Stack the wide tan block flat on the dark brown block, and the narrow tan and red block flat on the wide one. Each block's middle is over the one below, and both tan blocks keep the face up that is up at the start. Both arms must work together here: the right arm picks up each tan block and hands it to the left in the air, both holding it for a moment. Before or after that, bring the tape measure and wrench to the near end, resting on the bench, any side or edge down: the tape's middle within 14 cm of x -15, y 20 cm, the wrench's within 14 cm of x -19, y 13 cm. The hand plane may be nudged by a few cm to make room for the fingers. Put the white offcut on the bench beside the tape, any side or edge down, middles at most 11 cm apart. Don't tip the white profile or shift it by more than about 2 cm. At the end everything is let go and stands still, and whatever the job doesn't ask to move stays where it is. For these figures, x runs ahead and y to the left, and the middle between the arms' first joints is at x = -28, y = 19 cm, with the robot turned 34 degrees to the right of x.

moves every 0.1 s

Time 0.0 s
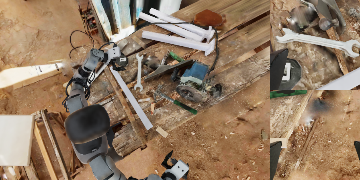C575 R552731236551561561576502434082e497726202 L488735356580559504510493401082e428730330

L497508507501501502500
L494515514501502505500
L492525520501502507500
L491529523502502507500
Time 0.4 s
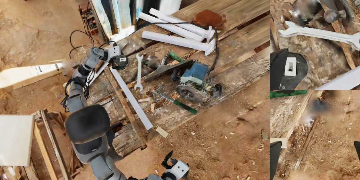C575 R552731236551561561576502434082e497726202 L486741360577564503509494401082e427729330

L491531522502501507500
L492530520502501506500
L494527517502501506500
L495524515501501505500
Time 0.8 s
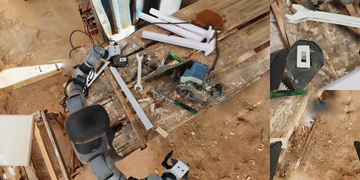C575 R552731236551561561576502434082e497726202 L483752366572569502508495400082e427729329

L496519512501501504500
L498510509
L500507506
L501507505502500501500
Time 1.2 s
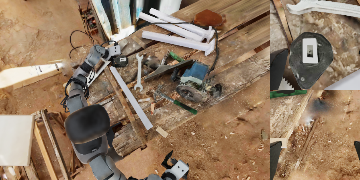C575 R552731236551561561576502434082e497726202 L482757369570571502507495400082e428730329

L502507505
L502507504
L502506504501501501500
L502507504
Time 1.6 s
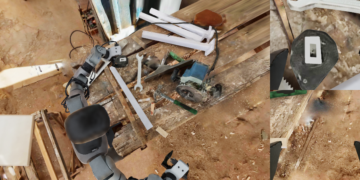C575 R552731236551561561576502434082e497726202 L482760370569572502507496400082e428730329

L502506504
L501503503
L501501501
L502499501
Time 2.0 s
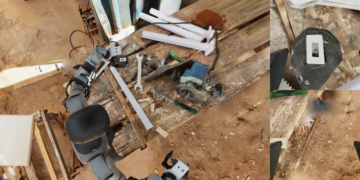C575 R552731236551561561576502434082e497726202 L482761370569573502507496400082e429730329

L501499501
L501498501
L501498501
L501498501
L501498501
L501498501
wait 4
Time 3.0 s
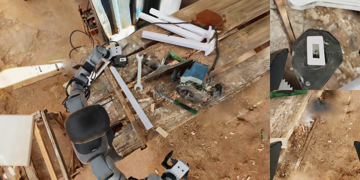C575 R552731236551561561576502434082e497726202 L482761370569573502507497400082e429730329

L502508502
L505516503
L506522503
L505524502500500500500
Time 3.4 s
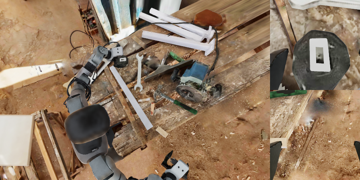C575 R552731236551561561576502434082e497726202 L484764371569572503507497400082e431731329

L503519501
L502514499
L501508499500500501460
L500505498500500501460
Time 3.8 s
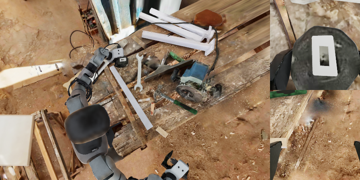C575 R552731236551561561576502434082e497726202 L485769372569572504507498400068e433732329

L500503498500500501460
L500503498499500500460
L500503498499500500460
L500503498499500500460
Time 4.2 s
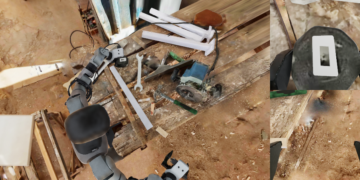C575 R552731236551561561576502434082e497726202 L485769372569572504507499400068e433732329

L500495498
L500488498
L500476498
L501464501
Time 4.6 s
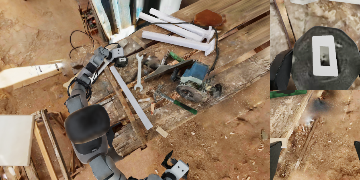C575 R552731236551561561576502434082e497726202 L484766372568573504508498400068e432731329

L502470502
L502483501
L503492500
L503492501
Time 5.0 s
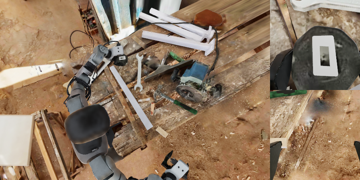C575 R552731236551561561576502434082e497726202 L484762372568574504508497400068e431730330

L502493502
L502493502
L502494502
L502496501
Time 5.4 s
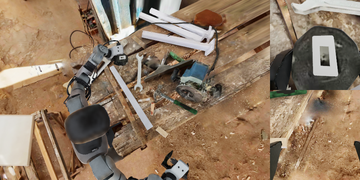C575 R552731236551561561576502434082e497726202 L485760372569573504508498400068e431730330

L501498501
hold
hold
hold
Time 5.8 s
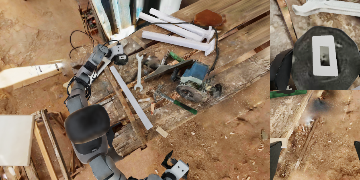C575 R552731236551561561576502434082e497726202 L485760372569572504508498400068e431730330

hold
L493494489500505500490
L486488478500511500490
L481488468500513500490
L483491464500513498490
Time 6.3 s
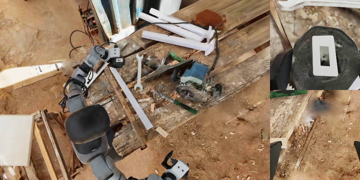C575 R552731236551561561576502434082e497726202 L479758365568573496497498400068e425730328

L483494461500512498490
L488495472500509498490
L488496473501508498490
L485499469500508499490
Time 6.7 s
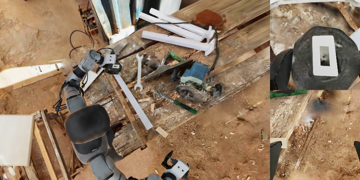C575 R552731236551561561576502434082e497726202 L475757354569572488485498401068e417731324

L481502461499510500490e470498480
L487499471500507499490e476494486
L488499471500507499490
L486500469501507498490
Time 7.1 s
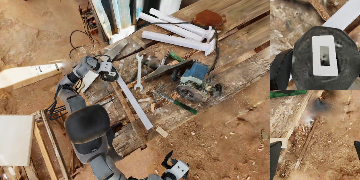C575 R552731236551561561576502434082e497726202 L470756343567571481475498403068e409730318

L481503462500508499490
L485502471500506500490
L485501472500506500490e481492481
L482504469500506501490e479489477
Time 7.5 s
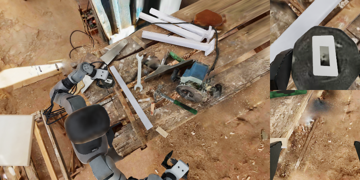C575 R552731236551561561576502434082e497726202 L464757332566571475466499406068e402729311

L478506462499507501490
L486503471500505499490
L484504472500505500490
L480507470500506501490
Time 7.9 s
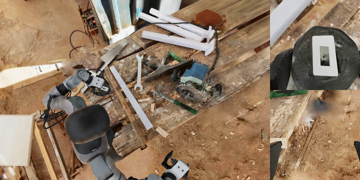C575 R552731236551561561576502434082e497726202 L459758321565570470459499409068e396726302

L476509466500506502490e482480468
L477511466500507501490e485479470
L478513468499506501490
L483515474499504500490
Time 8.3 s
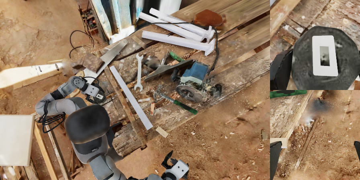C575 R552731236551561561576502434082e497726202 L452761311562571466452500412068e392721292

L484517480499503502490
L487518486499502502490
L488518488498502502490
L491517491498501502490
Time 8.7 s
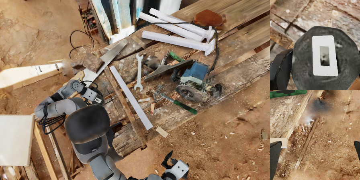C575 R552731236551561561576502434082e497726202 L449766307560571463448500415068e392721289

L493515493498500502490
L494510494498499502515
L494506495497498502515
L495503495497498502513
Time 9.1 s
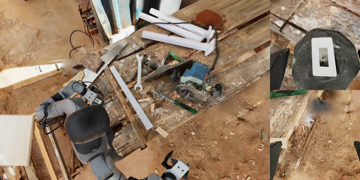C575 R552731236551561561576502434082e497726202 L449768307560571463446501416080e392722289

L494504495497498502500
L494504495497498502500
L494503495497498502500
L495503496498498502500
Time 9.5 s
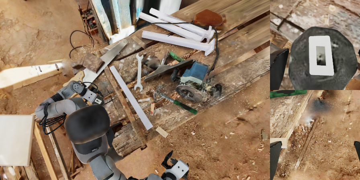C575 R552731236551561561576502434082e497726202 L448769306560571462447499415081e392721288

L495494499
L495485501e494485502
L494471504e491477503
L493462506
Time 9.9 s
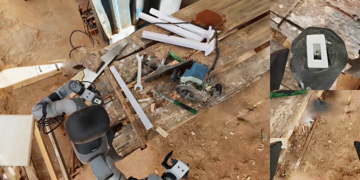C575 R552731236551561561576502434082e497726202 L446763306559572462448497415081e390717288

L496472505
L499485504
L501496502
hold
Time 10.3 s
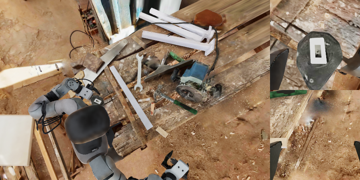C575 R552731236551561561576502434082e497726202 L445758307560571463448498414081e389713288

hold
hold
L512494507498500498500
L525490512496500496500
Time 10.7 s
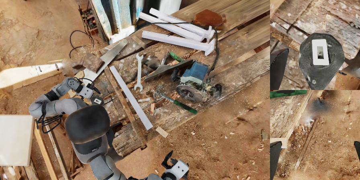C575 R552731236551561561576502434082e497726202 L448757308560570461447498415081e390714291

L536490514495500495500
L539493513494497496500
L539496512494497496500
L527498507495497498500
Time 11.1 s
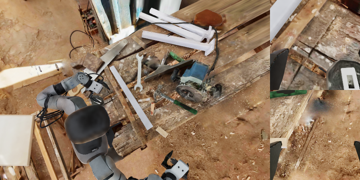C575 R552731236551561561576502434082e497726202 L461754313564564458447497415081e394720304

L527500507495496498460
L532501507496494498460
L540501508496494497466e523513529
L528502504496495499486e516507521
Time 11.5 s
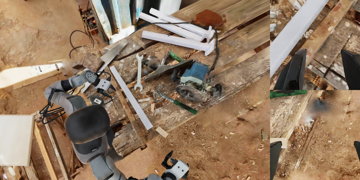C575 R552731236551561561576502434082e497726202 L473753315569560459451496413037e400725313

L528504503496494500500
L534503503497492499500
L542503503498491498500
L528505502498493500500
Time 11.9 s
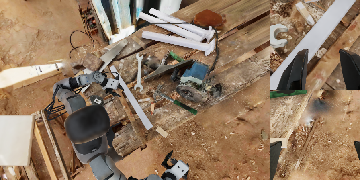C575 R552731236551561561576502434082e497726202 L485754316574557463459494409035e409729319

L527507500499492502500
L533507500500490502500
L541507498500488501500
L527508497500492502500
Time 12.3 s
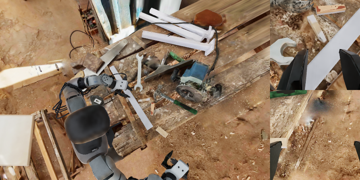C575 R552731236551561561576502434082e497726202 L496755316577556471470493405035e419735321

L526511497501490504500
L531510497503488505500
L537510494502487505500
L530514493503487507500
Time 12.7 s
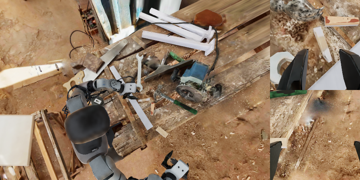C575 R552731236551561561576502434082e497726202 L507758314578560482484492402035e432741319

L524515494503488507500
L521512496504490506500
L518508499505492505500
L515507500504493504500
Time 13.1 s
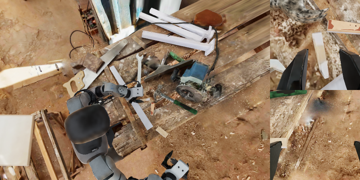C575 R552731236551561561576502434082e497726202 L514763311575566492496493400035e442745313

L512506500504495502500
L510504501503496501500e509499499
L511501500503497500500e508498501
L512499497502498499500
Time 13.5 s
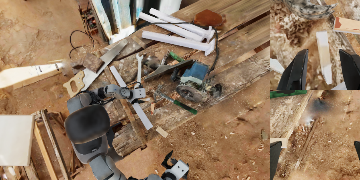C575 R552731236551561561576502434082e497726202 L515767312572569498502495400035e445746311

L512499496501498499500
L511499497502498499500
L510496499
L508494500502500498500
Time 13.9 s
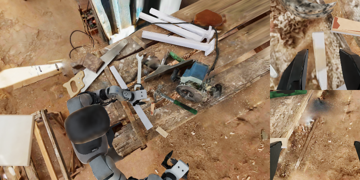C575 R552731236551561561576502434082e497726202 L516769311571570499505494400035e446746310

L507493501502500498500
L507493500502501497500
L507492500502501497500
L507492501503501497500
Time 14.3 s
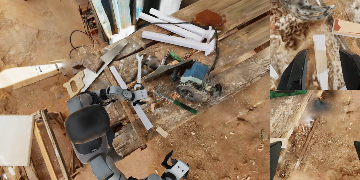C575 R552731236551561561576502434082e497726202 L517768311572570500505495400035e446746310

L505494500
L503497499
L502498500
L501498500
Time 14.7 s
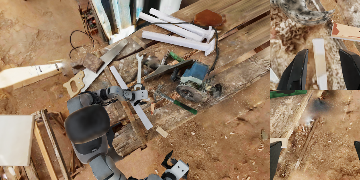C575 R552731236551561561576502434082e497726202 L518767311572569500504496400035e447746310

hold
hold
hold
hold
L502506501500498501500
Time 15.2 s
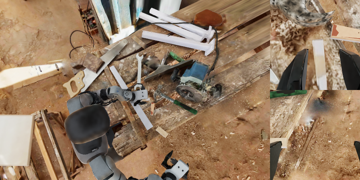C575 R552731236551561561576502434082e497726202 L518767311573569501504497400035e447746310

L504512503
L505516503500497501500
L505516503
L503513501
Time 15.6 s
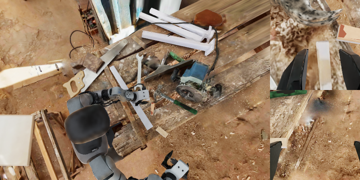C575 R552731236551561561576502434082e497726202 L520771312572569503507497400035e447746310

L502511500
L500507500500500501465
L499504500500500501465
L499502500500500501479
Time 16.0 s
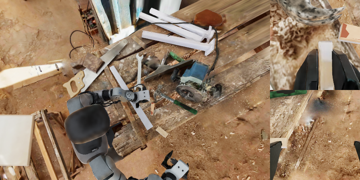C575 R552731236551561561576502434082e497726202 L521772312572569503507497400014e447746310

L498502500500500501487
L499502500500500500487
L499502500500500500487
L500495500
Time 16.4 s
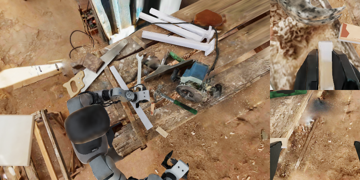C575 R552731236551561561576502434082e497726202 L521772312572569503507498400014e448746310

L501488500
L504475501
L507466501
L504476501
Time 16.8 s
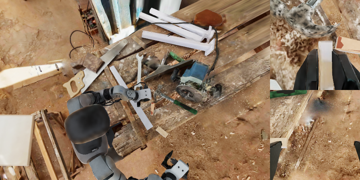C575 R552731236551561561576502434082e497726202 L523764312572569504507498400014e452744310

L500491500
hold
L500498499
L501498499
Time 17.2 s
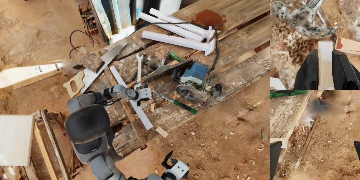C575 R552731236551561561576502434082e497726202 L522763313572570504507498400014e453744310

L501498499
hold
hold
hold
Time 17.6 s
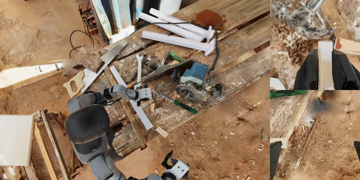C575 R552731236551561561576502434082e497726202 L522763313572569503507498400014e452744311

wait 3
L490495508500503499490
L480489515500506497490
L469490520500507497490
L466493517499507497490
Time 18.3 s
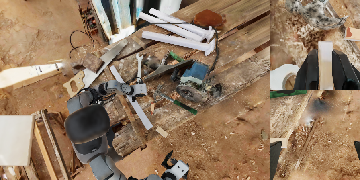C575 R552731236551561561576502434082e497726202 L515761319573568500502498400014e445742316

L466494517499507496490
L478493511499505496490e465488517
L478493510499503496490e465487512
L472495510499503497490
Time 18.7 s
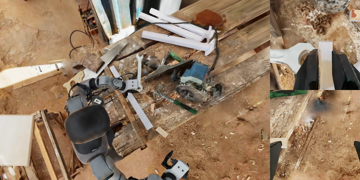C575 R552731236551561561576502434082e497726202 L504761323574567495496497400014e432739322

L463497516500502497490
L477494511500501496490
L478493511501500496490
L471495513
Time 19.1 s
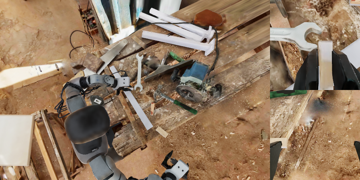C575 R552731236551561561576502434082e497726202 L496760325576565492494495400014e420735322

L463498515
L464495515503497499490
L463495513503496499490
L462496512503496500490
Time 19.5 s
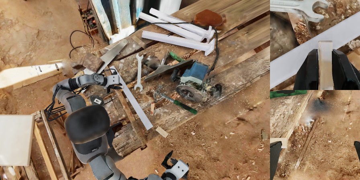C575 R552731236551561561576502434082e497726202 L482761328575566494497494400014e407729317

L461497511503496500490
L460498509503495500490
L458500508503494501490
L471499506504496501490
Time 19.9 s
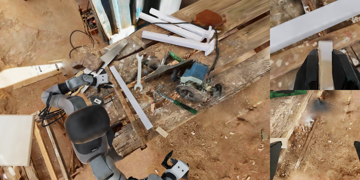C575 R552731236551561561576502434082e497726202 L467761331576565500505494400014e396724305

L470502505504496502490
L464505502502495503490
L461508501501493504490
L465509501502494504490
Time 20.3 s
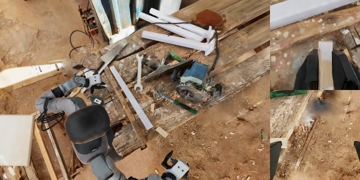C575 R552731236551561561576502434082e497726202 L458762331575566505511495401014e392720297

L466512499502494504490
L468516498501494504490
L473519496500495504490
L480519497500497504490
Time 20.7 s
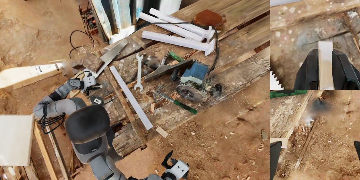C575 R552731236551561561576502434082e497726202 L450766331574566512519496402014e391719289

L483519497500498504490
L487516497500500504490
L490514497499500503490
L491510497499500504517
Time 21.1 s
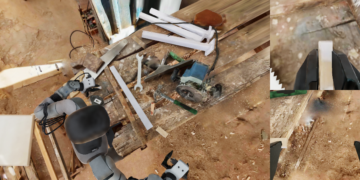C575 R552731236551561561576502434082e497726202 L448771330574566513520497402015e392721288

L491506498499500503517
L491504498500500503514
L492503498500500503500
L492503498500500503500
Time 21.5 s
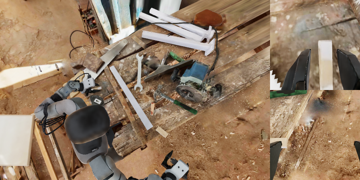C575 R552731236551561561576502434082e497726202 L447772330574566513520497402029e392721288

L492502498499500504500
L493502499499500503500
L494494499
L493486500
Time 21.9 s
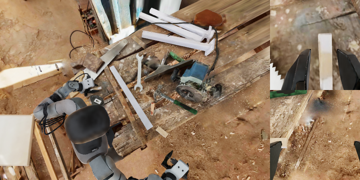C575 R552731236551561561576502434082e497726202 L445772330571569513520497402029e391719287

L492474499
L492466499
L495475500
L499487501
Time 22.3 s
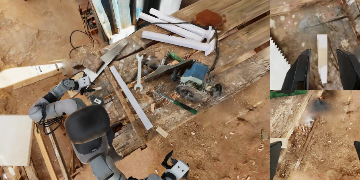C575 R552731236551561561576502434082e497726202 L443763329571569512520497402029e389713285

L501496501
hold
hold
hold
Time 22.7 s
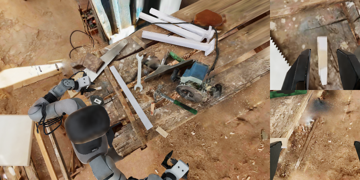C575 R552731236551561561576502434082e497726202 L443762329572569513520497402029e389713286

hold
hold
L507497508501495499500
L514494516501489499500
L523493525501487498500
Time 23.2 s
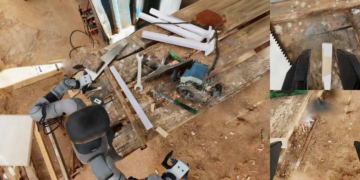C575 R552731236551561561576502434082e497726202 L445762332571568517525497403029e390714286

L527495529500487498500
L528497531500487498500
L518499522499490499500
L518500521499490499500
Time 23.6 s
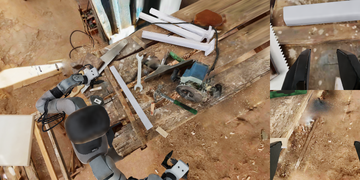C575 R552731236551561561576502434082e497726202 L455760342570565528540496408029e393722297

L522500525500488500500
L529499530500487500500
L517502519499491501500
L516504518498490502535
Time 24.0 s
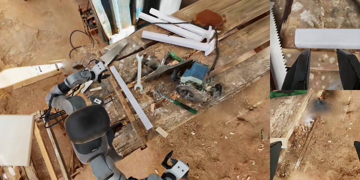C575 R552731236551561561576502434082e497726202 L463759350567565537551497414036e400730306

L521504521498488502535
L527502523498488501523
L526505521497487503505
L527505522497485504500
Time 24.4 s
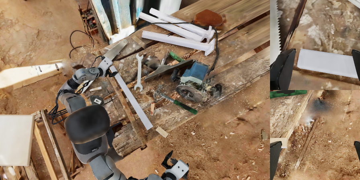C575 R552731236551561561576502434082e497726202 L472759359560566546564495424065e412736314

L525504518497488503500
L525506516496487505500
L529506517495485505500
L527503513496488504500e539501513
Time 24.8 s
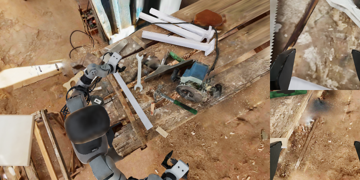C575 R552731236551561561576502434082e497726202 L482760365549570553577494436065e429740319

L525505512495486505500e539498510
L530503513495483505500
L539501511494480503500
L533503509494479506500
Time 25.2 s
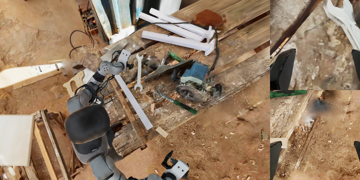C575 R552731236551561561576502434082e497726202 L493763368535576555588493454065e445739321

L529503506494478506500
L527501504495480505500
L519499503497486504500
L516497502498488503500
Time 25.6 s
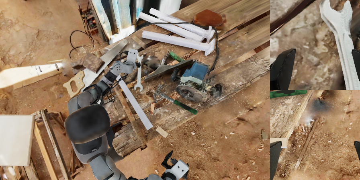C575 R552731236551561561576502434082e497726202 L499766369518583553597495475065e458735320

L516495501499490501500
L518494500499490500500
L515493501500492501500
L513491502502495500500
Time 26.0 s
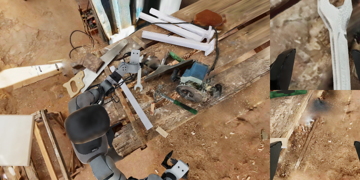C575 R552731236551561561576502435082e497726202 L503768367510586550599496487065e463732319

L511492503502496500500
L512492503503495499500
L514492503502495499500
L514492503502495499500
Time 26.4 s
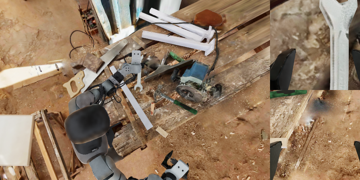C575 R552731236551561561576502435082e497726202 L503770367504587548600498495065e465731319

L512489504503498499500
L510488504504499499500
L510486504505501498500
L510485504505502498500
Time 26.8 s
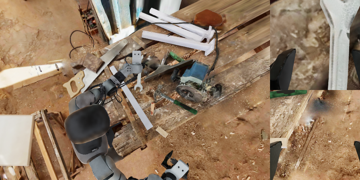C575 R552731236551561561576502435082e497726202 L504771367503588548600498498065e467730319

L510484505505502498500
L510485505504502498500
L508488504503501499500
L504493503
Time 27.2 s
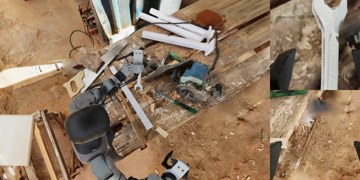C575 R552731236551561561576502435082e497726202 L506768367504586550600497496065e467729319

L501496502
L501498501
L501498501
hold
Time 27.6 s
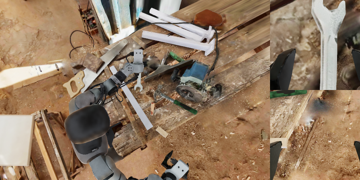C575 R552731236551561561576502435082e497726202 L506767368504586551600497496065e468728319

hold
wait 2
L502506500
L504511500499501500500
L504515501
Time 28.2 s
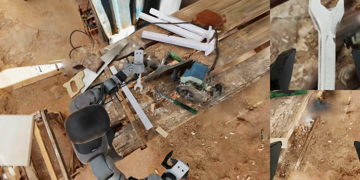C575 R552731236551561561576502435082e497726202 L507769368505586551600497496065e468727319

L502516502
L501513502
L500510501
L500505500500501501460
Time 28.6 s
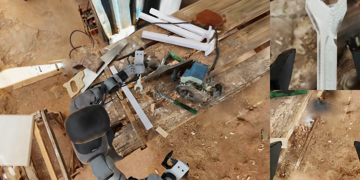C575 R552731236551561561576502435082e497726202 L508773368505586550600497495058e469725320

L500502500500501501460
L500501500500501500460
L501500500500500500460
L501500500500500500460
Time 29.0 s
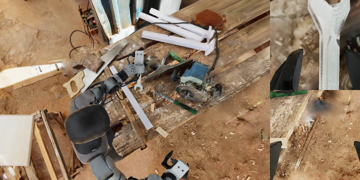C575 R552731236551561561576502435082e497726202 L508774369505586550600498495048e469725320

L500501500500500500460
L497492501
L495484503
L492470504
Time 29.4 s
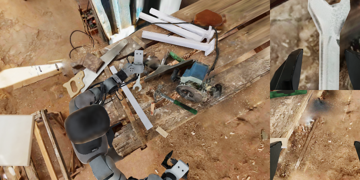C575 R552731236551561561576502435082e497726202 L506771369504586551600499494048e468726320

L492461506
L493471506
L497485503
L501496499
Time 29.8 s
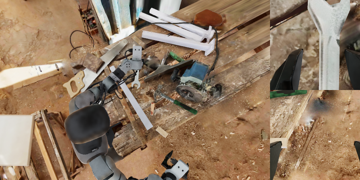C575 R552731236551561561576502435082e497726202 L504763371504586551600499494048e467726321

L501497500
L501498500
L502498500
L501498500
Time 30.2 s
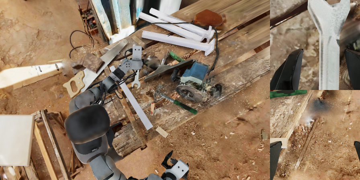C575 R552731236551561561576502435082e497726202 L504763370505586551600498494048e467726321

hold
hold
hold
hold
L502496500500505500490
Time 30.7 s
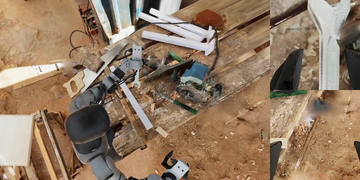C575 R552731236551561561576502435082e497726202 L504763370505586551600498494048e467726321

L504492500500511500490
L506490498500518500490
L509489495499522500490
Re498496494 L511490492499525500490
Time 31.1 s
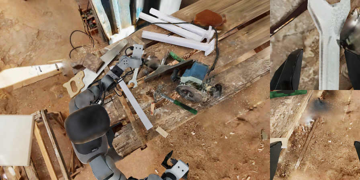C575 R552731236551561560575502434082e497726202 L506759370515586548597498475048e466725324

Re498495493 L511492491499525501490
R498500503499497501500 L510494489500525501490
R499499505498495501500 L510495488500525501490
R497505510495492502500 L509496486499525501490
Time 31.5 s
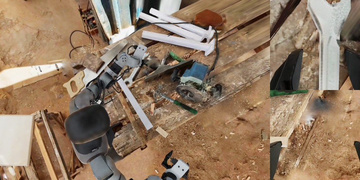C575 R552731237549563561577501437082e497725200 L509756368527586542586498448048e464722327

R495512517493490502500 L508495486499525501490
R494519522492489503500 L508496484499525501490
R494522524491488502500 L506497483499525501490
R494524523490488502500 L506498482500525501490
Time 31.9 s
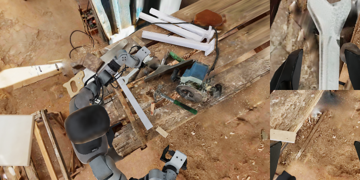C575 R550737244538570561586499448082e499724202 L512754363538587532567498425048e462719330

R493525522491488502500 L505498482500524501490
R495524519491488502500 L504498481500524501490
R496523517492488502500e506495504 L503499481500524501490
R498521515492487501474 L502499479500524500490
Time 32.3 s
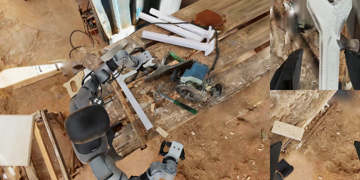C575 R547745251527577558592497462077e501724204 L514753357545587519542498409048e459716332

R496519515493486501474 L502500478500524500490
R497517513494486501484 L502499477500524500490e487488508
R498515510494487500500 L500502477500523501490e487488508
R499514509495486500500 L500502473499523500490
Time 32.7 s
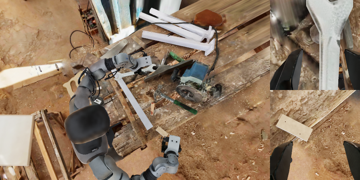C575 R545751256515581556598496479056e503722206 L514752350548587507515500401048e455712335

R500513508495486500500 L501502468497524499490
R501511506496486499500 L499501470498523499490
R501510505496487499500 L497501471499523499490
R501509505496486499500 L496500469500523498490
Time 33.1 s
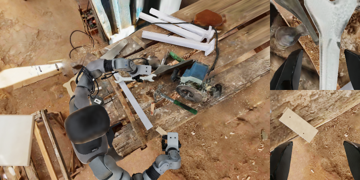C575 R545755258505584553600496496056e505721208 L513753338547588491485497401047e452710336

R501509506496486499500 L495501468500523498490
R501509505497486499500e508490505 L493502465499523498490
R501508504498486499500e507490505 L492503462498523498490
R500506504499487499500 L491504461498521498490
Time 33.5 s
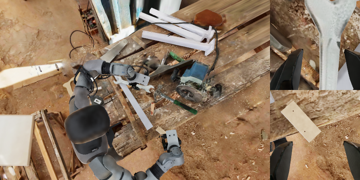C575 R544759259497588548599495514056e508719211 L509754325543587477458497409047e449710337

R500506505499487499500 L490504460498520499490
R500503504500490499500 L492503470499515499490
R502502503500492499500 L491503470499513499490
R503502503500492499500 L490505468499513498490
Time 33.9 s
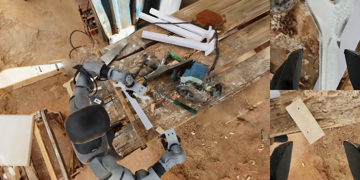C575 R543761260491588546596496527056e509718213 L506755313538587469440497420047e449711337

R503501504500491498500e506491506 L489505464498514499490
R503502503500492498500e506491505 L487506462498513499490
R501502503501492499500 L486507462498512500490
R501502504501492500500 L484508462498512500490
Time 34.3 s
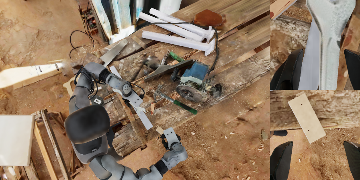C575 R543763260487590542592496539056e511716215 L500758299532587461426497432047e450714336

R502500504502494499500 L490505473499508500490
R503500503501495499500 L489506474499507500490
R503500502501495498500 L487508471498507500490
R503500503501494498500 L483510464498508501490
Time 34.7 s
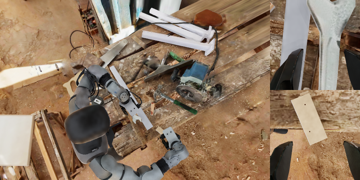C575 R543764260483590539589496546056e512716218 L496760289528587458419497442047e453718334

R504499503502496498500 L487508473498506501490
R504498504502496499500e505492506 L487509473498505501490
R504499503502495499500e505491507 L486512473499505501490
R502500503502495499500 L483513467498506502490
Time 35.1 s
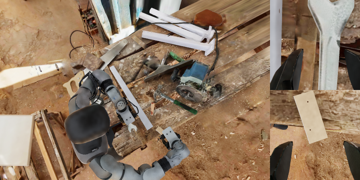C575 R543765260481591536585497553056e513714220 L491763279523586455414497450047e456723330

R502502503502495499500 L483514469499506502490e511513487
R502500505502495499500 L483517471499506502490e510511488
R503500505502495499500 L485518475499506502490
R503501502502496498500 L487518476497505502490
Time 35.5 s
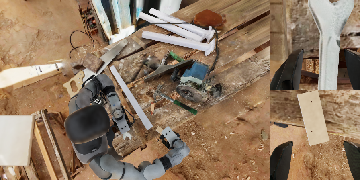C575 R542766260478591534580497559056e513714223 L484768269517587454409496459047e460727326

R503501503502497498500 L494515485498503501490
R503501503502498498500 L498513491499502500490e502502498
R503499504 L500509493498502500490e502499500
R504497503 L501508494
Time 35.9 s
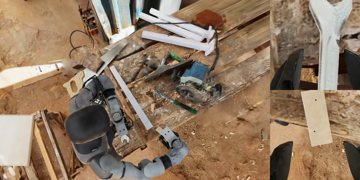C575 R542768260477592533578497563056e514715225 L483772267515587453407496463046e461728325

R505496504503501499500 L502505495498500500518
R505496504503501498500 L503502496498499500518
R505496504503501498500 L501502498499499501516
R504496504502501498500 L502501499
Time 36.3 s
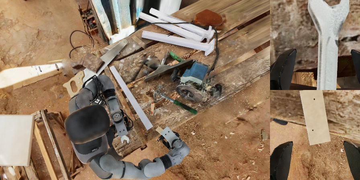C575 R543767260478592533577496563056e514714225 L483773266515587452407496464063e461728325

R502498504 L502501499
R502497503 L502501499
R501498503 L502501499
R501499501 L501493501
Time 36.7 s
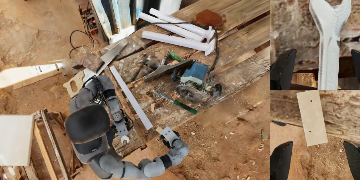C575 R543767261479591534578495562056e514714225 L483773266515587452407496463063e461728325

L499486503
L497487503
L497488503
L498488503
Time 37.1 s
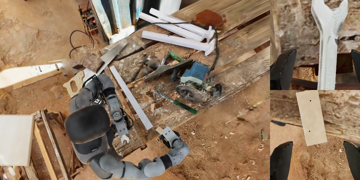C575 R543767261479591535578495562056e514714225 L483769267515586452407496463063e461726326

L498488504
Re502494500 L498489503e503487506
Re502494500 L498491503e503486506
L496492501
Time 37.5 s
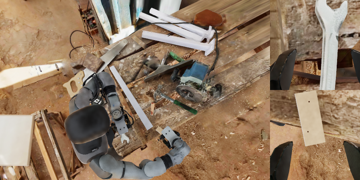C575 R543766261479591535578494563056e514713225 L484765269516586452407497463063e462723328

R499502498 L494493500
L497493501
L499495501
L499498501
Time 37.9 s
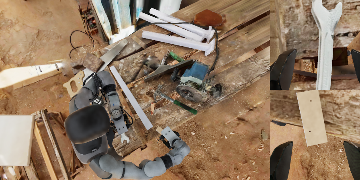C575 R543767261479591534578495562056e514713225 L483763269515586452407495463063e462721328

hold
hold
hold
hold
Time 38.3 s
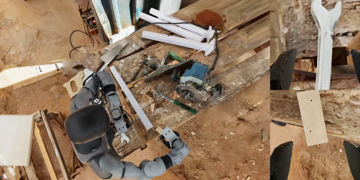C575 R543767260479591534578495562056e514713225 L482763269515586452407495463063e462721328

R498505503
R496511505
R494516506499499500500
R493518504
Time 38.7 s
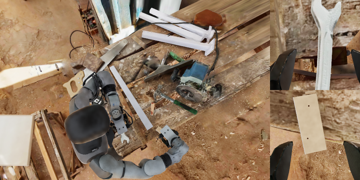C575 R542769263479591535578494563056e514714226 L482763269515586452407495463063e462721328

R495515500
R496511499
R497507498498500500460
R497505499498499501460
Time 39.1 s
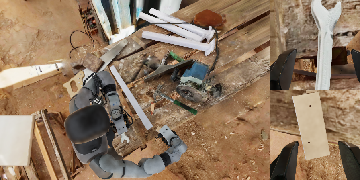C575 R541772263479592535578494562037e514715228 L482763269515586452407495463063e462721328

R497504499499499501460
R498504498499499501471
R497503499499499500471
R498504498499500501471
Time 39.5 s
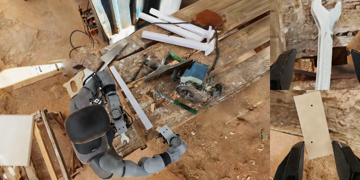C575 R542772263479592535578494563030e514715228 L482763269515586452407495463063e462721328

R498496499
R498489499
R497476500
R498467503
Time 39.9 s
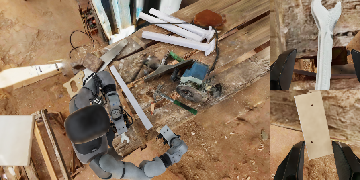C575 R541768261479592532578496563030e514713224 L482763269515586452407495463063e462721328

R498474504
R498486507
R500494506
R502495504
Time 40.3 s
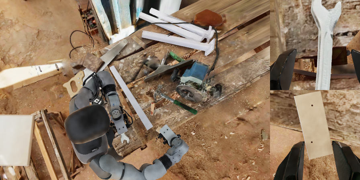C575 R541765262478592532578496563030e514711222 L482763269515586452407495463063e462721328

R502495504
R501494504
R501495503
R500497502
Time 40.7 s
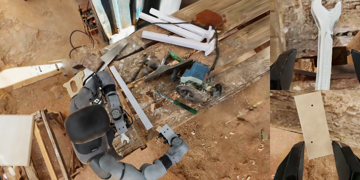C575 R541763263478592534578495563030e514711222 L482763269515586452407495463063e462721328

hold
hold
hold
R497490508502502500490 L504488506497497498500
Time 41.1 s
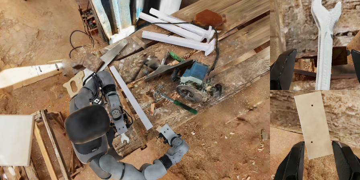C575 R541763263478591534578495562030e514710221 L483763269516586452407496462063e461721329

R494480517505504501490 L508476513494494496500
R487478527506505502490 L513468519492493495493
R481482533507505502490 L516467518492494494493
R479486533506505501490 L519468520492494493495
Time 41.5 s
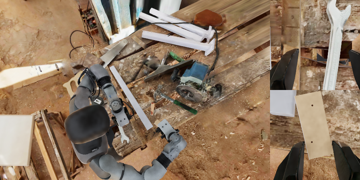C575 R536756271479589541581493558030e514709220 L486754277524582448411497454057e454714335

R477487531506505500490 L521470522493494492500
R476489529505506500490 L522472525493494491500
R476489528505506500490 L522474525494495491500
R475491525504506500490 L523476529494495490500
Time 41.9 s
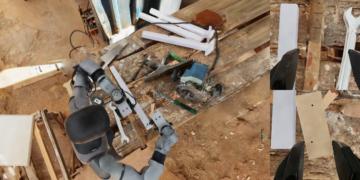C575 R528753281482586547585490552030e514708219 L493745286534576444414501449057e444708338

R475491524504506500490 L523477530494497490500
R474490524504507499490 L524479533495497489500
R473489524505508499490 L524483535494498487500
R473489523504509498490 L521488537494498487500
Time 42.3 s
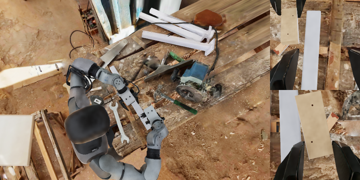C575 R519750289486584553589487544030e515709222 L499739296544567440417506445057e437706338

R481492516503507498490 L516492530496499489500
R484494514502506499490 L514500521497500488500
R488494513503505499490 L512510515497500489500
R488494513503504499490 L510513512497500491500
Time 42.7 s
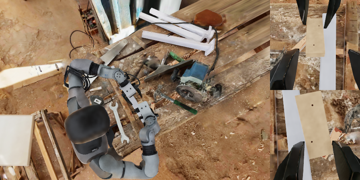C575 R513748295490583555591486538030e515711226 L504740303552557437418513444057e434708338

R495495507502503498490 L510511505498501493500
R499497503 L507510500500500496500e503516498
R501498502 L506510498
R500498503 L505508500
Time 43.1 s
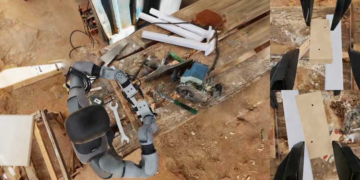C575 R512747295492583556592485536030e515712227 L506743303554554435418515444057e435713337

R500498503 L505506500501499499500
R500498503 L505507500
R501499502 L504508498500499499500
L504507499
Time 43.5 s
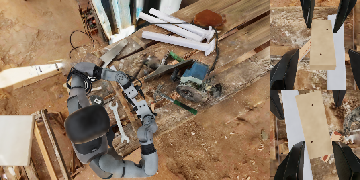C575 R512747296492582556592485536030e515712228 L508745301555553435419516444057e436715337

L502505500
L500504502
L500502502
L500502502
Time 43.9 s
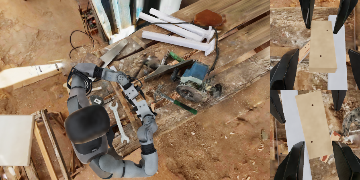C575 R512747296492582557592484536030e515712228 L508746301555553435419516444057e437716337

L500502502
L500502501
hold
hold
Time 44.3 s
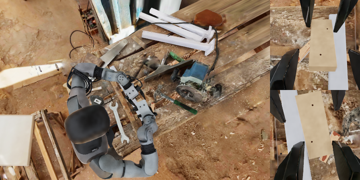C575 R512747296492582557592484536030e515712228 L508746301556553436419517444057e437716337

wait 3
L501500500
L502499501
L502499501500500500460
L501499501500501500460
L500499500500501500460
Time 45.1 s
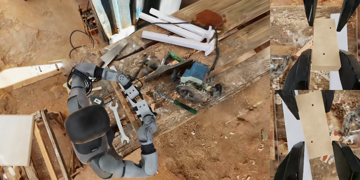C575 R512747296492582556592484536030e515712228 L509747302556553436419516443028e437716337

L500498499500501499473
L500498499500501499473
L500498499500500499473
hold
hold
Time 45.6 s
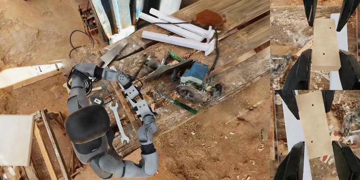C575 R512747296492582557592484536030e515712228 L509747302556553436419517443028e437716337

hold
hold
R500500499500500500526
R500500499500500500526
R500500499500500500522
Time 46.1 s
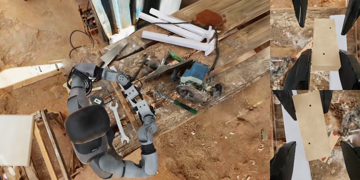C575 R512747296493582557592484536052e515712228 L509746301556552436419518444028e437716337

R499500500500500501506 L501502502
L500502502
L500502502
L500501502
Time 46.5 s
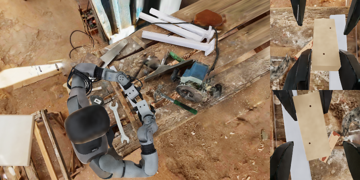C575 R512747296492582557592484536055e515712227 L509746301556552436419517444028e436716337

R501498496499501501500 L493500514500497500490
R504497493499502501500 L486499526498495500490
R506498492499503501500 L482499534496493498490
R506500494499503502500 L485499534495493496490
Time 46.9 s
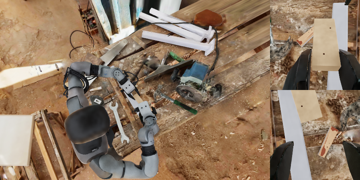C575 R514746294493582556593485533055e515712226 L503748311559552439423514438028e430713337

R506502494499504502500 L485501535495493495490
R508504495499505502500 L484502535495493495490
R509506497499505502500 L482503536495492495490
R510507498499506502500 L481504536496492495490
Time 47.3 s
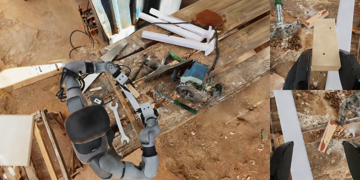C575 R516748292494583555595487529055e514712225 L497751321565547441429512431028e425712336

R507505499499504501500 L488501524498494496490
R506506500499503501476 L486501523498494496490
R507507501499504502476 L481503524497493497490
R509509501499505502485 L475506532496490497490
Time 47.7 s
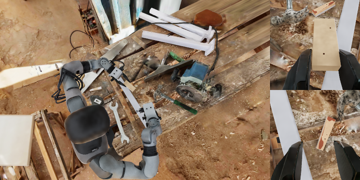C575 R519750292495584555597491524033e514713225 L490753331572543446436512424028e421713334

R506507500500504501500 L484502523498493497490
R506507500500504500500 L482501522498492497490
R506507501499505501500 L476503523498490498490e487506493
R509507502499506501500 L469505528497487498490e485508491
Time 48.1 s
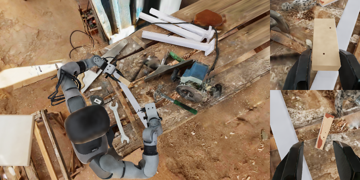C575 R521753292496584554598493518032e514715226 L482755338578540452444509417028e418714333

R507506500499504501500 L481500521498491497490
R507506500500504500500 L481498521499491497490
R506506500500504500500 L474501520498489499490
R507507501499506501500 L466503525498486499490
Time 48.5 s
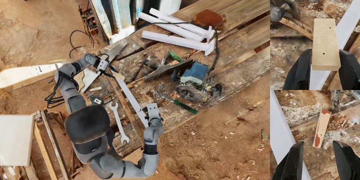C575 R523755292497585553599495513032e513716227 L473756345584537460455508411028e414716330

R505504501499504500500 L477501517499491499490
R505506500499505501500 L476499518499490499490
R505507499500505501500 L470500518498488500490
R505508499499506501500 L465501520498485500490
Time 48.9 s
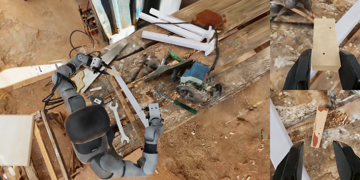C575 R524758292499585553600497507032e513717228 L464756351589536471466507406028e411716328

R505507499499506501500 L464499520498484499490
R504508500499506501500 L462499520498483500490
R503508499499506501500 L467499517499484500490
R502508499499505501500 L466498516499483500490
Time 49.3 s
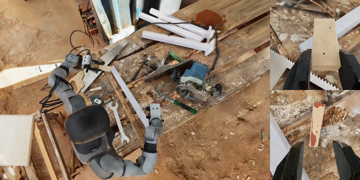C575 R525760292501586552600498500032e512719228 L453756357593534487484504401028e406716325

R502508499499506501500 L464498516498482500490
R501506499500504501500 L470499514498485501490
R501506500500504501500 L472498512498486501490
R501506500500503501500 L473499510498486501490
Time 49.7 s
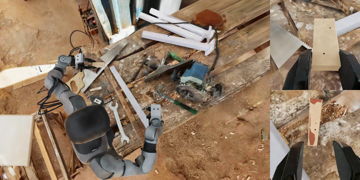C575 R526763292503586551600500495032e511721229 L443755361594534502501503400028e403715322

R500506501499503501500 L472500509498485501490
R500504501 L481500507499490501490
R499505501500502500500 L484501505498491501490
R500505501 L484502505498490502490
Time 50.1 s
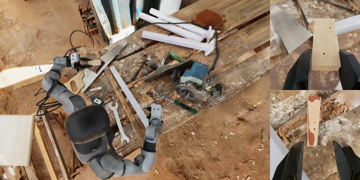C575 R526765291504586550600501491032e510722229 L438754363594533513513501401028e401714320

R499505502500501500500 L482502504498490502490
R500504503 L485502504498491502490e493499492
R500504502500501500500 L486502504498492501490
R500503502 L488503501498495503490
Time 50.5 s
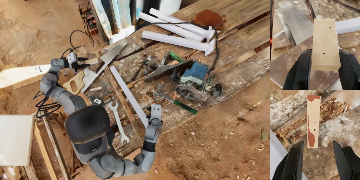C575 R526766292504586550599502490032e510723230 L435754365592533521522500402028e399714318

R499502501 L490504502499493502490
L488507502498491502490
L490506501498491502490
L491505500498495503490
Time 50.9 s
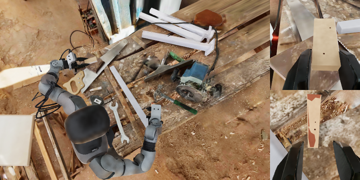C575 R526767292504586550599502489032e510723230 L433755366590533528530499405028e398713316

L493504499498497502490
L494503500
L494503500
L493503500
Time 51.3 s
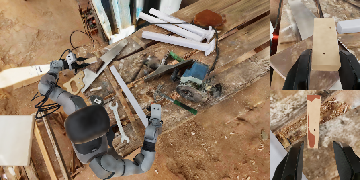C575 R526767292504586550599501489032e510724230 L433755366590533529531498405028e397713316

L494503499
L496503499
L498502499
hold
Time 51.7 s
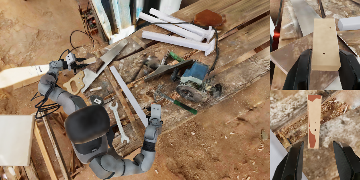C575 R526767292504586550599501490032e509724230 L432755366589534530532498405028e397713316

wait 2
L501504502502500499490
L502508504503500498490
L502513504503500499490
L501516501
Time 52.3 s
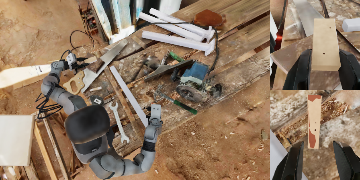C575 R526767292504586550599501490032e509724230 L432758367589531532534499406028e399718316

L500515499501501501490
L500514499
L500511498
L500509499
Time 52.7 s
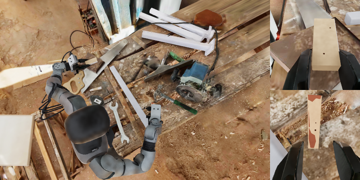C575 R526767292504586550599501490032e509724230 L432762367589531533534500406028e402723316

L501507498
L501506499
L501504498500502501520
L501503498500502501520
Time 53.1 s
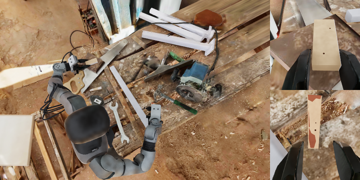C575 R526767292504586550599501490032e509724230 L432763368590530533534501406029e403724317

L502502498499501501517
L503501498
L503501498
L502501499
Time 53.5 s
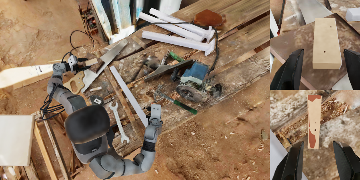C575 R526767292504586550599501490032e509724230 L432764367589531533534501406046e403724317

L502501499
L500494498
L497487498
L494474498
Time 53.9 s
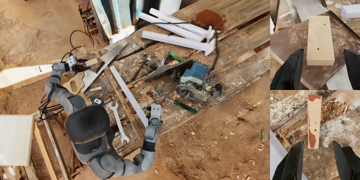C575 R526767292504586550599501490032e509724230 L431762365589534529532499405046e401721316

L494463502502499497500
L498471502503499496500
L502482505503499496500
L502492505503498497500
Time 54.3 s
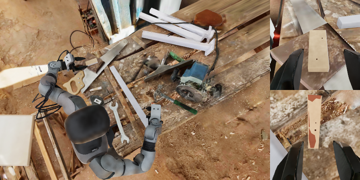C575 R526767292504586550599501490032e509724230 L430755365590533529531499405046e397714315

L499495504
L499495503
L498496503
L499497503
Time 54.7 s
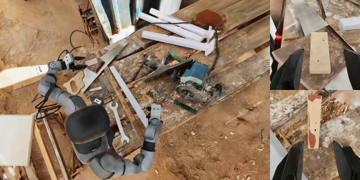C575 R526767292504586550599501490032e509724230 L430755365590532531532500405046e397714315

L499498502
L499499501
hold
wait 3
R499506503499501500500
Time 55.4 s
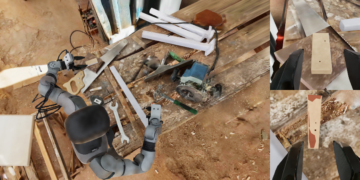C575 R526767292504586550599501490032e509724230 L429754366590531531533501406046e397714315

R499513506498501501500
R499518506497502501500
R501518504497502501500
R501514503
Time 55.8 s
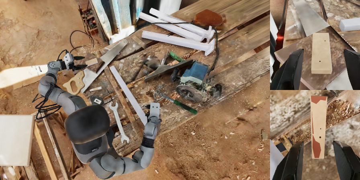C575 R525772295503587548599503488032e508725233 L429754366590531532533501406046e397714315

R502510501
R502505500500500499469
R501502500500500499469
R500501499500500500482
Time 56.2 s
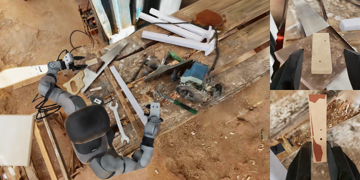C575 R525773295504587548599502488015e508726234 L429754366590531532533501406046e397714315

R499502498499500500486
R499502498499500501486
R499502498499500500486
R497494498
R494487497
R490475497
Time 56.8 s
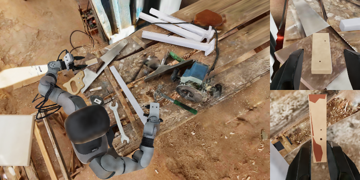C575 R524771294505588547599501488015e508725234 L429754366590531532533501406046e397714315

R487466498
R490475499
R495486500
R499496500
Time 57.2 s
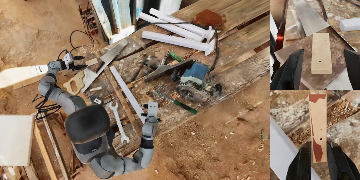C575 R522765293505588547599501488015e509724233 L429754366590531532533501406046e397714315

R499497501
R500497501
R500498501
R500498501
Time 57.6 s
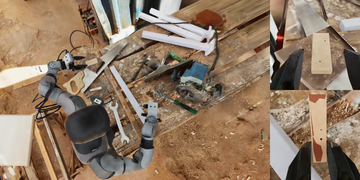C575 R521764293504588547599501488015e509724233 L429754366590531532533501406046e397714315

R500498501
hold
hold
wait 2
R498496503501497500490 L506495496500505501500
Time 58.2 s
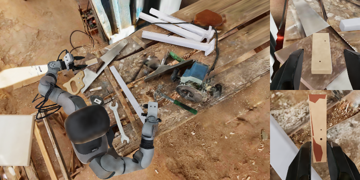C575 R522764294504588548599501488015e509724233 L430754366590531531533501406046e397714315

R495491506503494499490 L511491492500510501500
R488489511504489499490 L522489483501517501500
R481490516505486499490 L529490477502520500500
R484494513504489499490 L524494480502516500500
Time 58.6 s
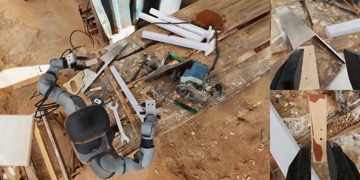C575 R519760297501586551600500498015e510722234 L435751362593532519519502402046e397711317

R481495513504489499490 L524496478502516500500
R476494516505488498490 L527497476502517501500
R479494514504490498490 L523498478502515501500
R476493515504488498490 L524498477502516501500
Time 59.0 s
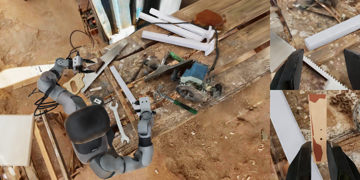C575 R511758302495583556599498512015e510722236 L445749354595531500499505400046e398708319

R473492516504487498490 L525498474503518502500
R477495513504489498490 L521499477502515502500
R475495512503489498490 L520498477502515502500e502494503
R471492514504487497490e500494511 L523496475503517503500e504493505
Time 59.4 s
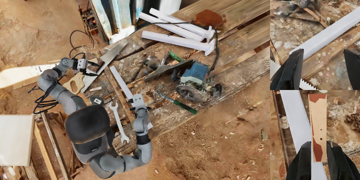C575 R503755307489580558597495525015e509721239 L452748347593533485481508402046e400705321

R465490516504484496490e500493514 L527494470505522505500
R462491514503483497490 L527493470507523506500
R463491512503483497490 L524491472508521506500
R465491511503483497490 L523490473508521506500
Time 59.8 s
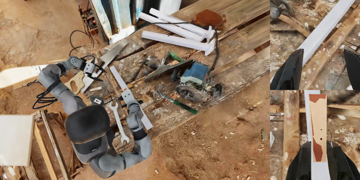C575 R490751312481578559589488544015e509719244 L460746337583543464456512411046e404699325

R468492509503484497490 L523489474509520506500
R472493509503486498490 L524488475510520505500
R479495509502489498490 L523491476511518505500
R484496509502491498490 L522494479510515504500
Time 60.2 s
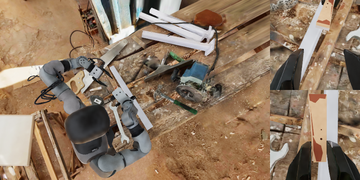C575 R481748314473577558580485558015e509716249 L467743329570553452436516425046e407694327

R490498508502494499490 L517497482509512504500
R495499505501497499490 L513501487506508503500
R498500503 L510503490504505502500
L508504492503503501500
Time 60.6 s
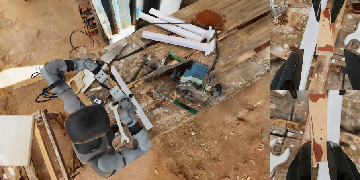C575 R478747315471577557577483561015e508715251 L472744324563559449428518432046e409693328

R502501501 L507503493502503501500
R501501501 L506503494502502501500
R501501501 L506504495502502500500
L506503495502502500500
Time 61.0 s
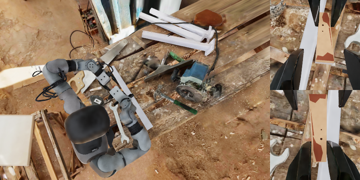C575 R478747316472577557577483561015e508715251 L474745322561560448427518434046e411693329

L505503495
L502502497
hold
hold
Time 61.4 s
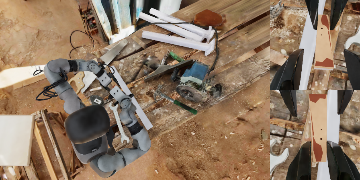C575 R479747316472577557577483561015e508716251 L475746321560561448426518435046e412693329

hold
L501499498
L502497496
L502496497501501500460
L503497499501501499460
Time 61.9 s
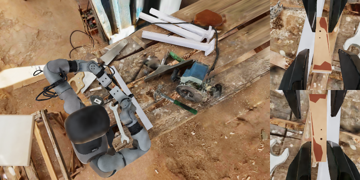C575 R479747316472577557577483561015e508716251 L475746320560561448426517435033e412693329

L502498500501501499467
L501498499500501499482
L500499499500501499482
L500499499500501500482
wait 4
R501500500500500500526
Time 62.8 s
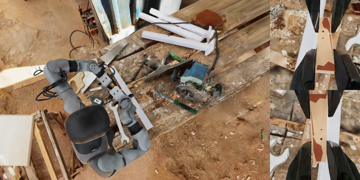C575 R478747316472577557577483561016e508716251 L475745321560561448426518435019e412693329

R501500500500500500526
R500500500500500500521
R499500500500499501505 L501500503
L501500503
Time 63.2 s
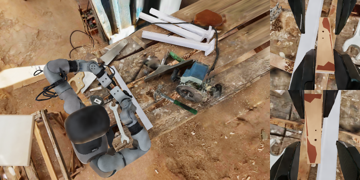C575 R479747316472577558578483561039e508716250 L475745320559561447425518437019e412693329

L501500503
hold
R504499494 L490498511499495499490
R509498488 L480496520498492499490
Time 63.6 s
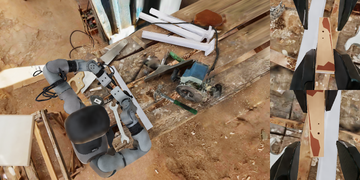C575 R480748315472577557578483561040e509715249 L474745322562561450427519434019e410693328

R510496486 L471496526496487499490
R506495488 L469498525495484500490
R502495492 L475500518496487500490
R502496492 L475502517495486500490
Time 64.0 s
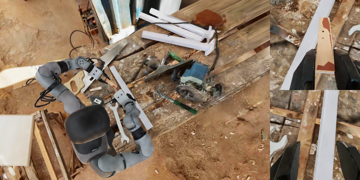C575 R484747311473577557578482560040e511715245 L465743331570558459440518422019e404693324

R504496491 L473504519495484500490
R506496490 L468505524494479499490
R504496491 L469506523494479499490e484509483
R503496492 L469506522494479498490e485511483
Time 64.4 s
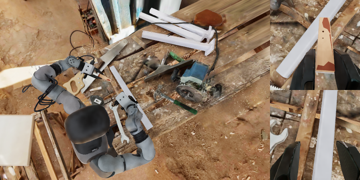C575 R486746308473577557578483561040e512714241 L455744339580554475461516409019e398695318

R503497493 L469508521493478499490
R502497494 L468510520493479499490
R502497494 L470508521493479498490
R502497494 L470508521494479498490
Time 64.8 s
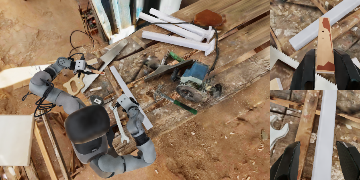C575 R488746305472577557578483561040e513714238 L445746347587550493486510401019e394699313

R502497495 L470508520494478498490
R501497496 L471509519494479498490
R501498497 L474508517494481499490
R500498497 L479507513495486499490
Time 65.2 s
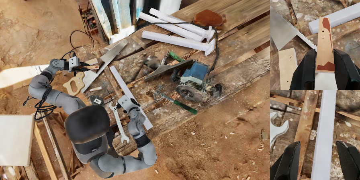C575 R489745304472577557577483561040e514713237 L437748354588547510508506401019e393701311

R499498498 L483507510496488499490e497508493
R499498499 L486506509497489499490
L487506507497491500490
L489505506498493501490
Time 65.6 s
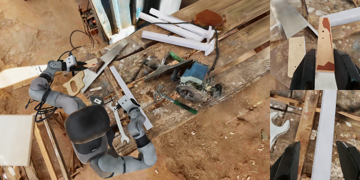C575 R489745304472577557577483561040e514713236 L433750357587545521522502403019e392704308

L491504505498494501490
L493505504497493500490
L494507504497493500490
L495508504498492499490
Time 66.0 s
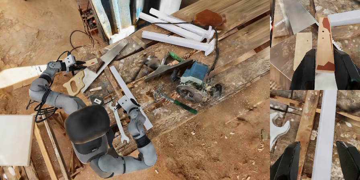C575 R489745304471577557577483561040e514713236 L431751359586544527530500405019e392705308

L496507503498494500490
L496504501498497501490
L497502499
L498501499
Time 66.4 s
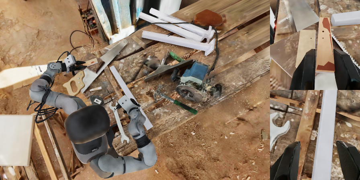C575 R489745304471577557577483561040e514713236 L431752360585543530534499406019e391706308

L498501499
L498502499
L498501498
L498501499
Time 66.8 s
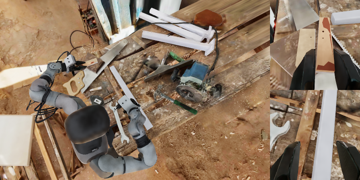C575 R489745304471577557577483561040e514713236 L430752360584545530534499406019e392706308

hold
hold
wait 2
L503503509
L505505516501499499490
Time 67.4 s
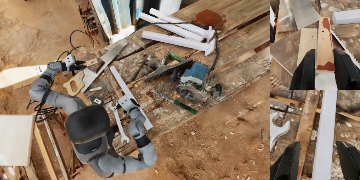C575 R489745304471577557577483561040e514713236 L431753362584544530534499406019e392707309

L504505516
L500507512
L501509509
L502509508
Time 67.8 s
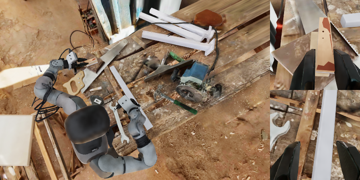C575 R489745304471577557577483561040e514713236 L432755366585543532535499406019e394711312

L501509505
L500509502
L500510501
L501510500
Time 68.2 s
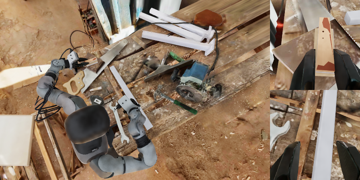C575 R489745304471577557577483561040e514713236 L432758368584543532536499407019e396713313

L500510500
L500507499
L500504499
L501501498
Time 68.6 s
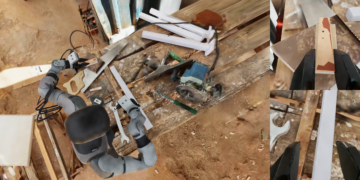C575 R489745304471577557577483561040e514713236 L432760368584544532536499407019e396715314

L502501498
L502501498
hold
hold
L501501499500501500524
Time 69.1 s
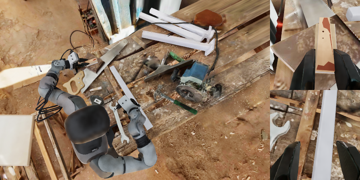C575 R489745304471577557577483561040e514713236 L432760368584544532535500406020e396715314

L501501499500501500524
L500500500500500500520
hold
hold
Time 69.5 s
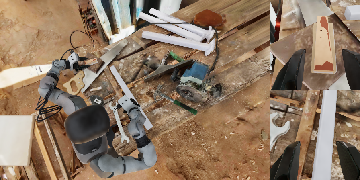C575 R489745304471577557577483561040e514713236 L432760367584544531534499406042e396715313

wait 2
L498492501
L498485500
L494471498
L490460497
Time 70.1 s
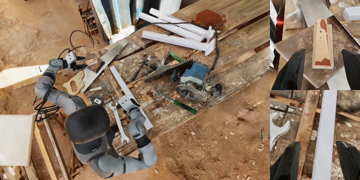C575 R489745304471577557577483561040e514713236 L429755366583547531535500406042e394710312

L485456495
L484457495501501496500
L490472497501500496500
L496485500
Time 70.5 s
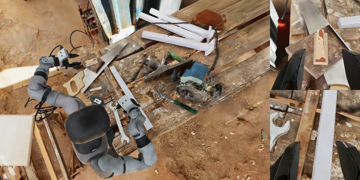C575 R489745304471577557577483561040e514713236 L424743364584545531535499406042e392702309

L500495501
L500498501
hold
hold
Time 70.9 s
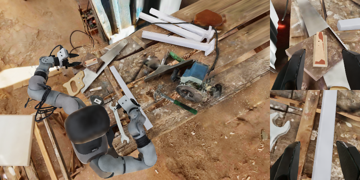C575 R489745304471577557577483561040e514713236 L424743364585544531535499406042e392702309

hold
hold
hold
hold
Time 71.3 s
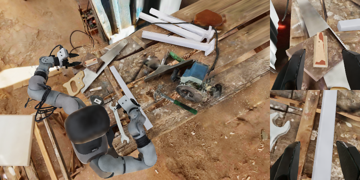C575 R489745304471577557577483561040e514713236 L424742365585543531535499406042e392702309

hold
hold
hold
hold
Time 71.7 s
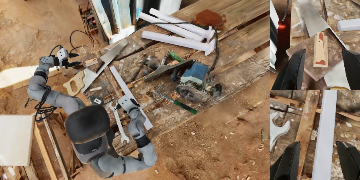C575 R489745304471577557577483561040e514713236 L424742365585543531535499406042e392702309

hold
hold
hold
hold
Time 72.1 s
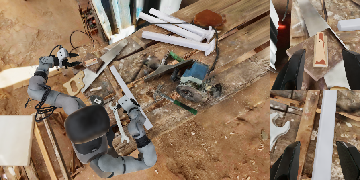C575 R489745304471577557577483561040e514713236 L424742365585544531535499406042e392702309

done
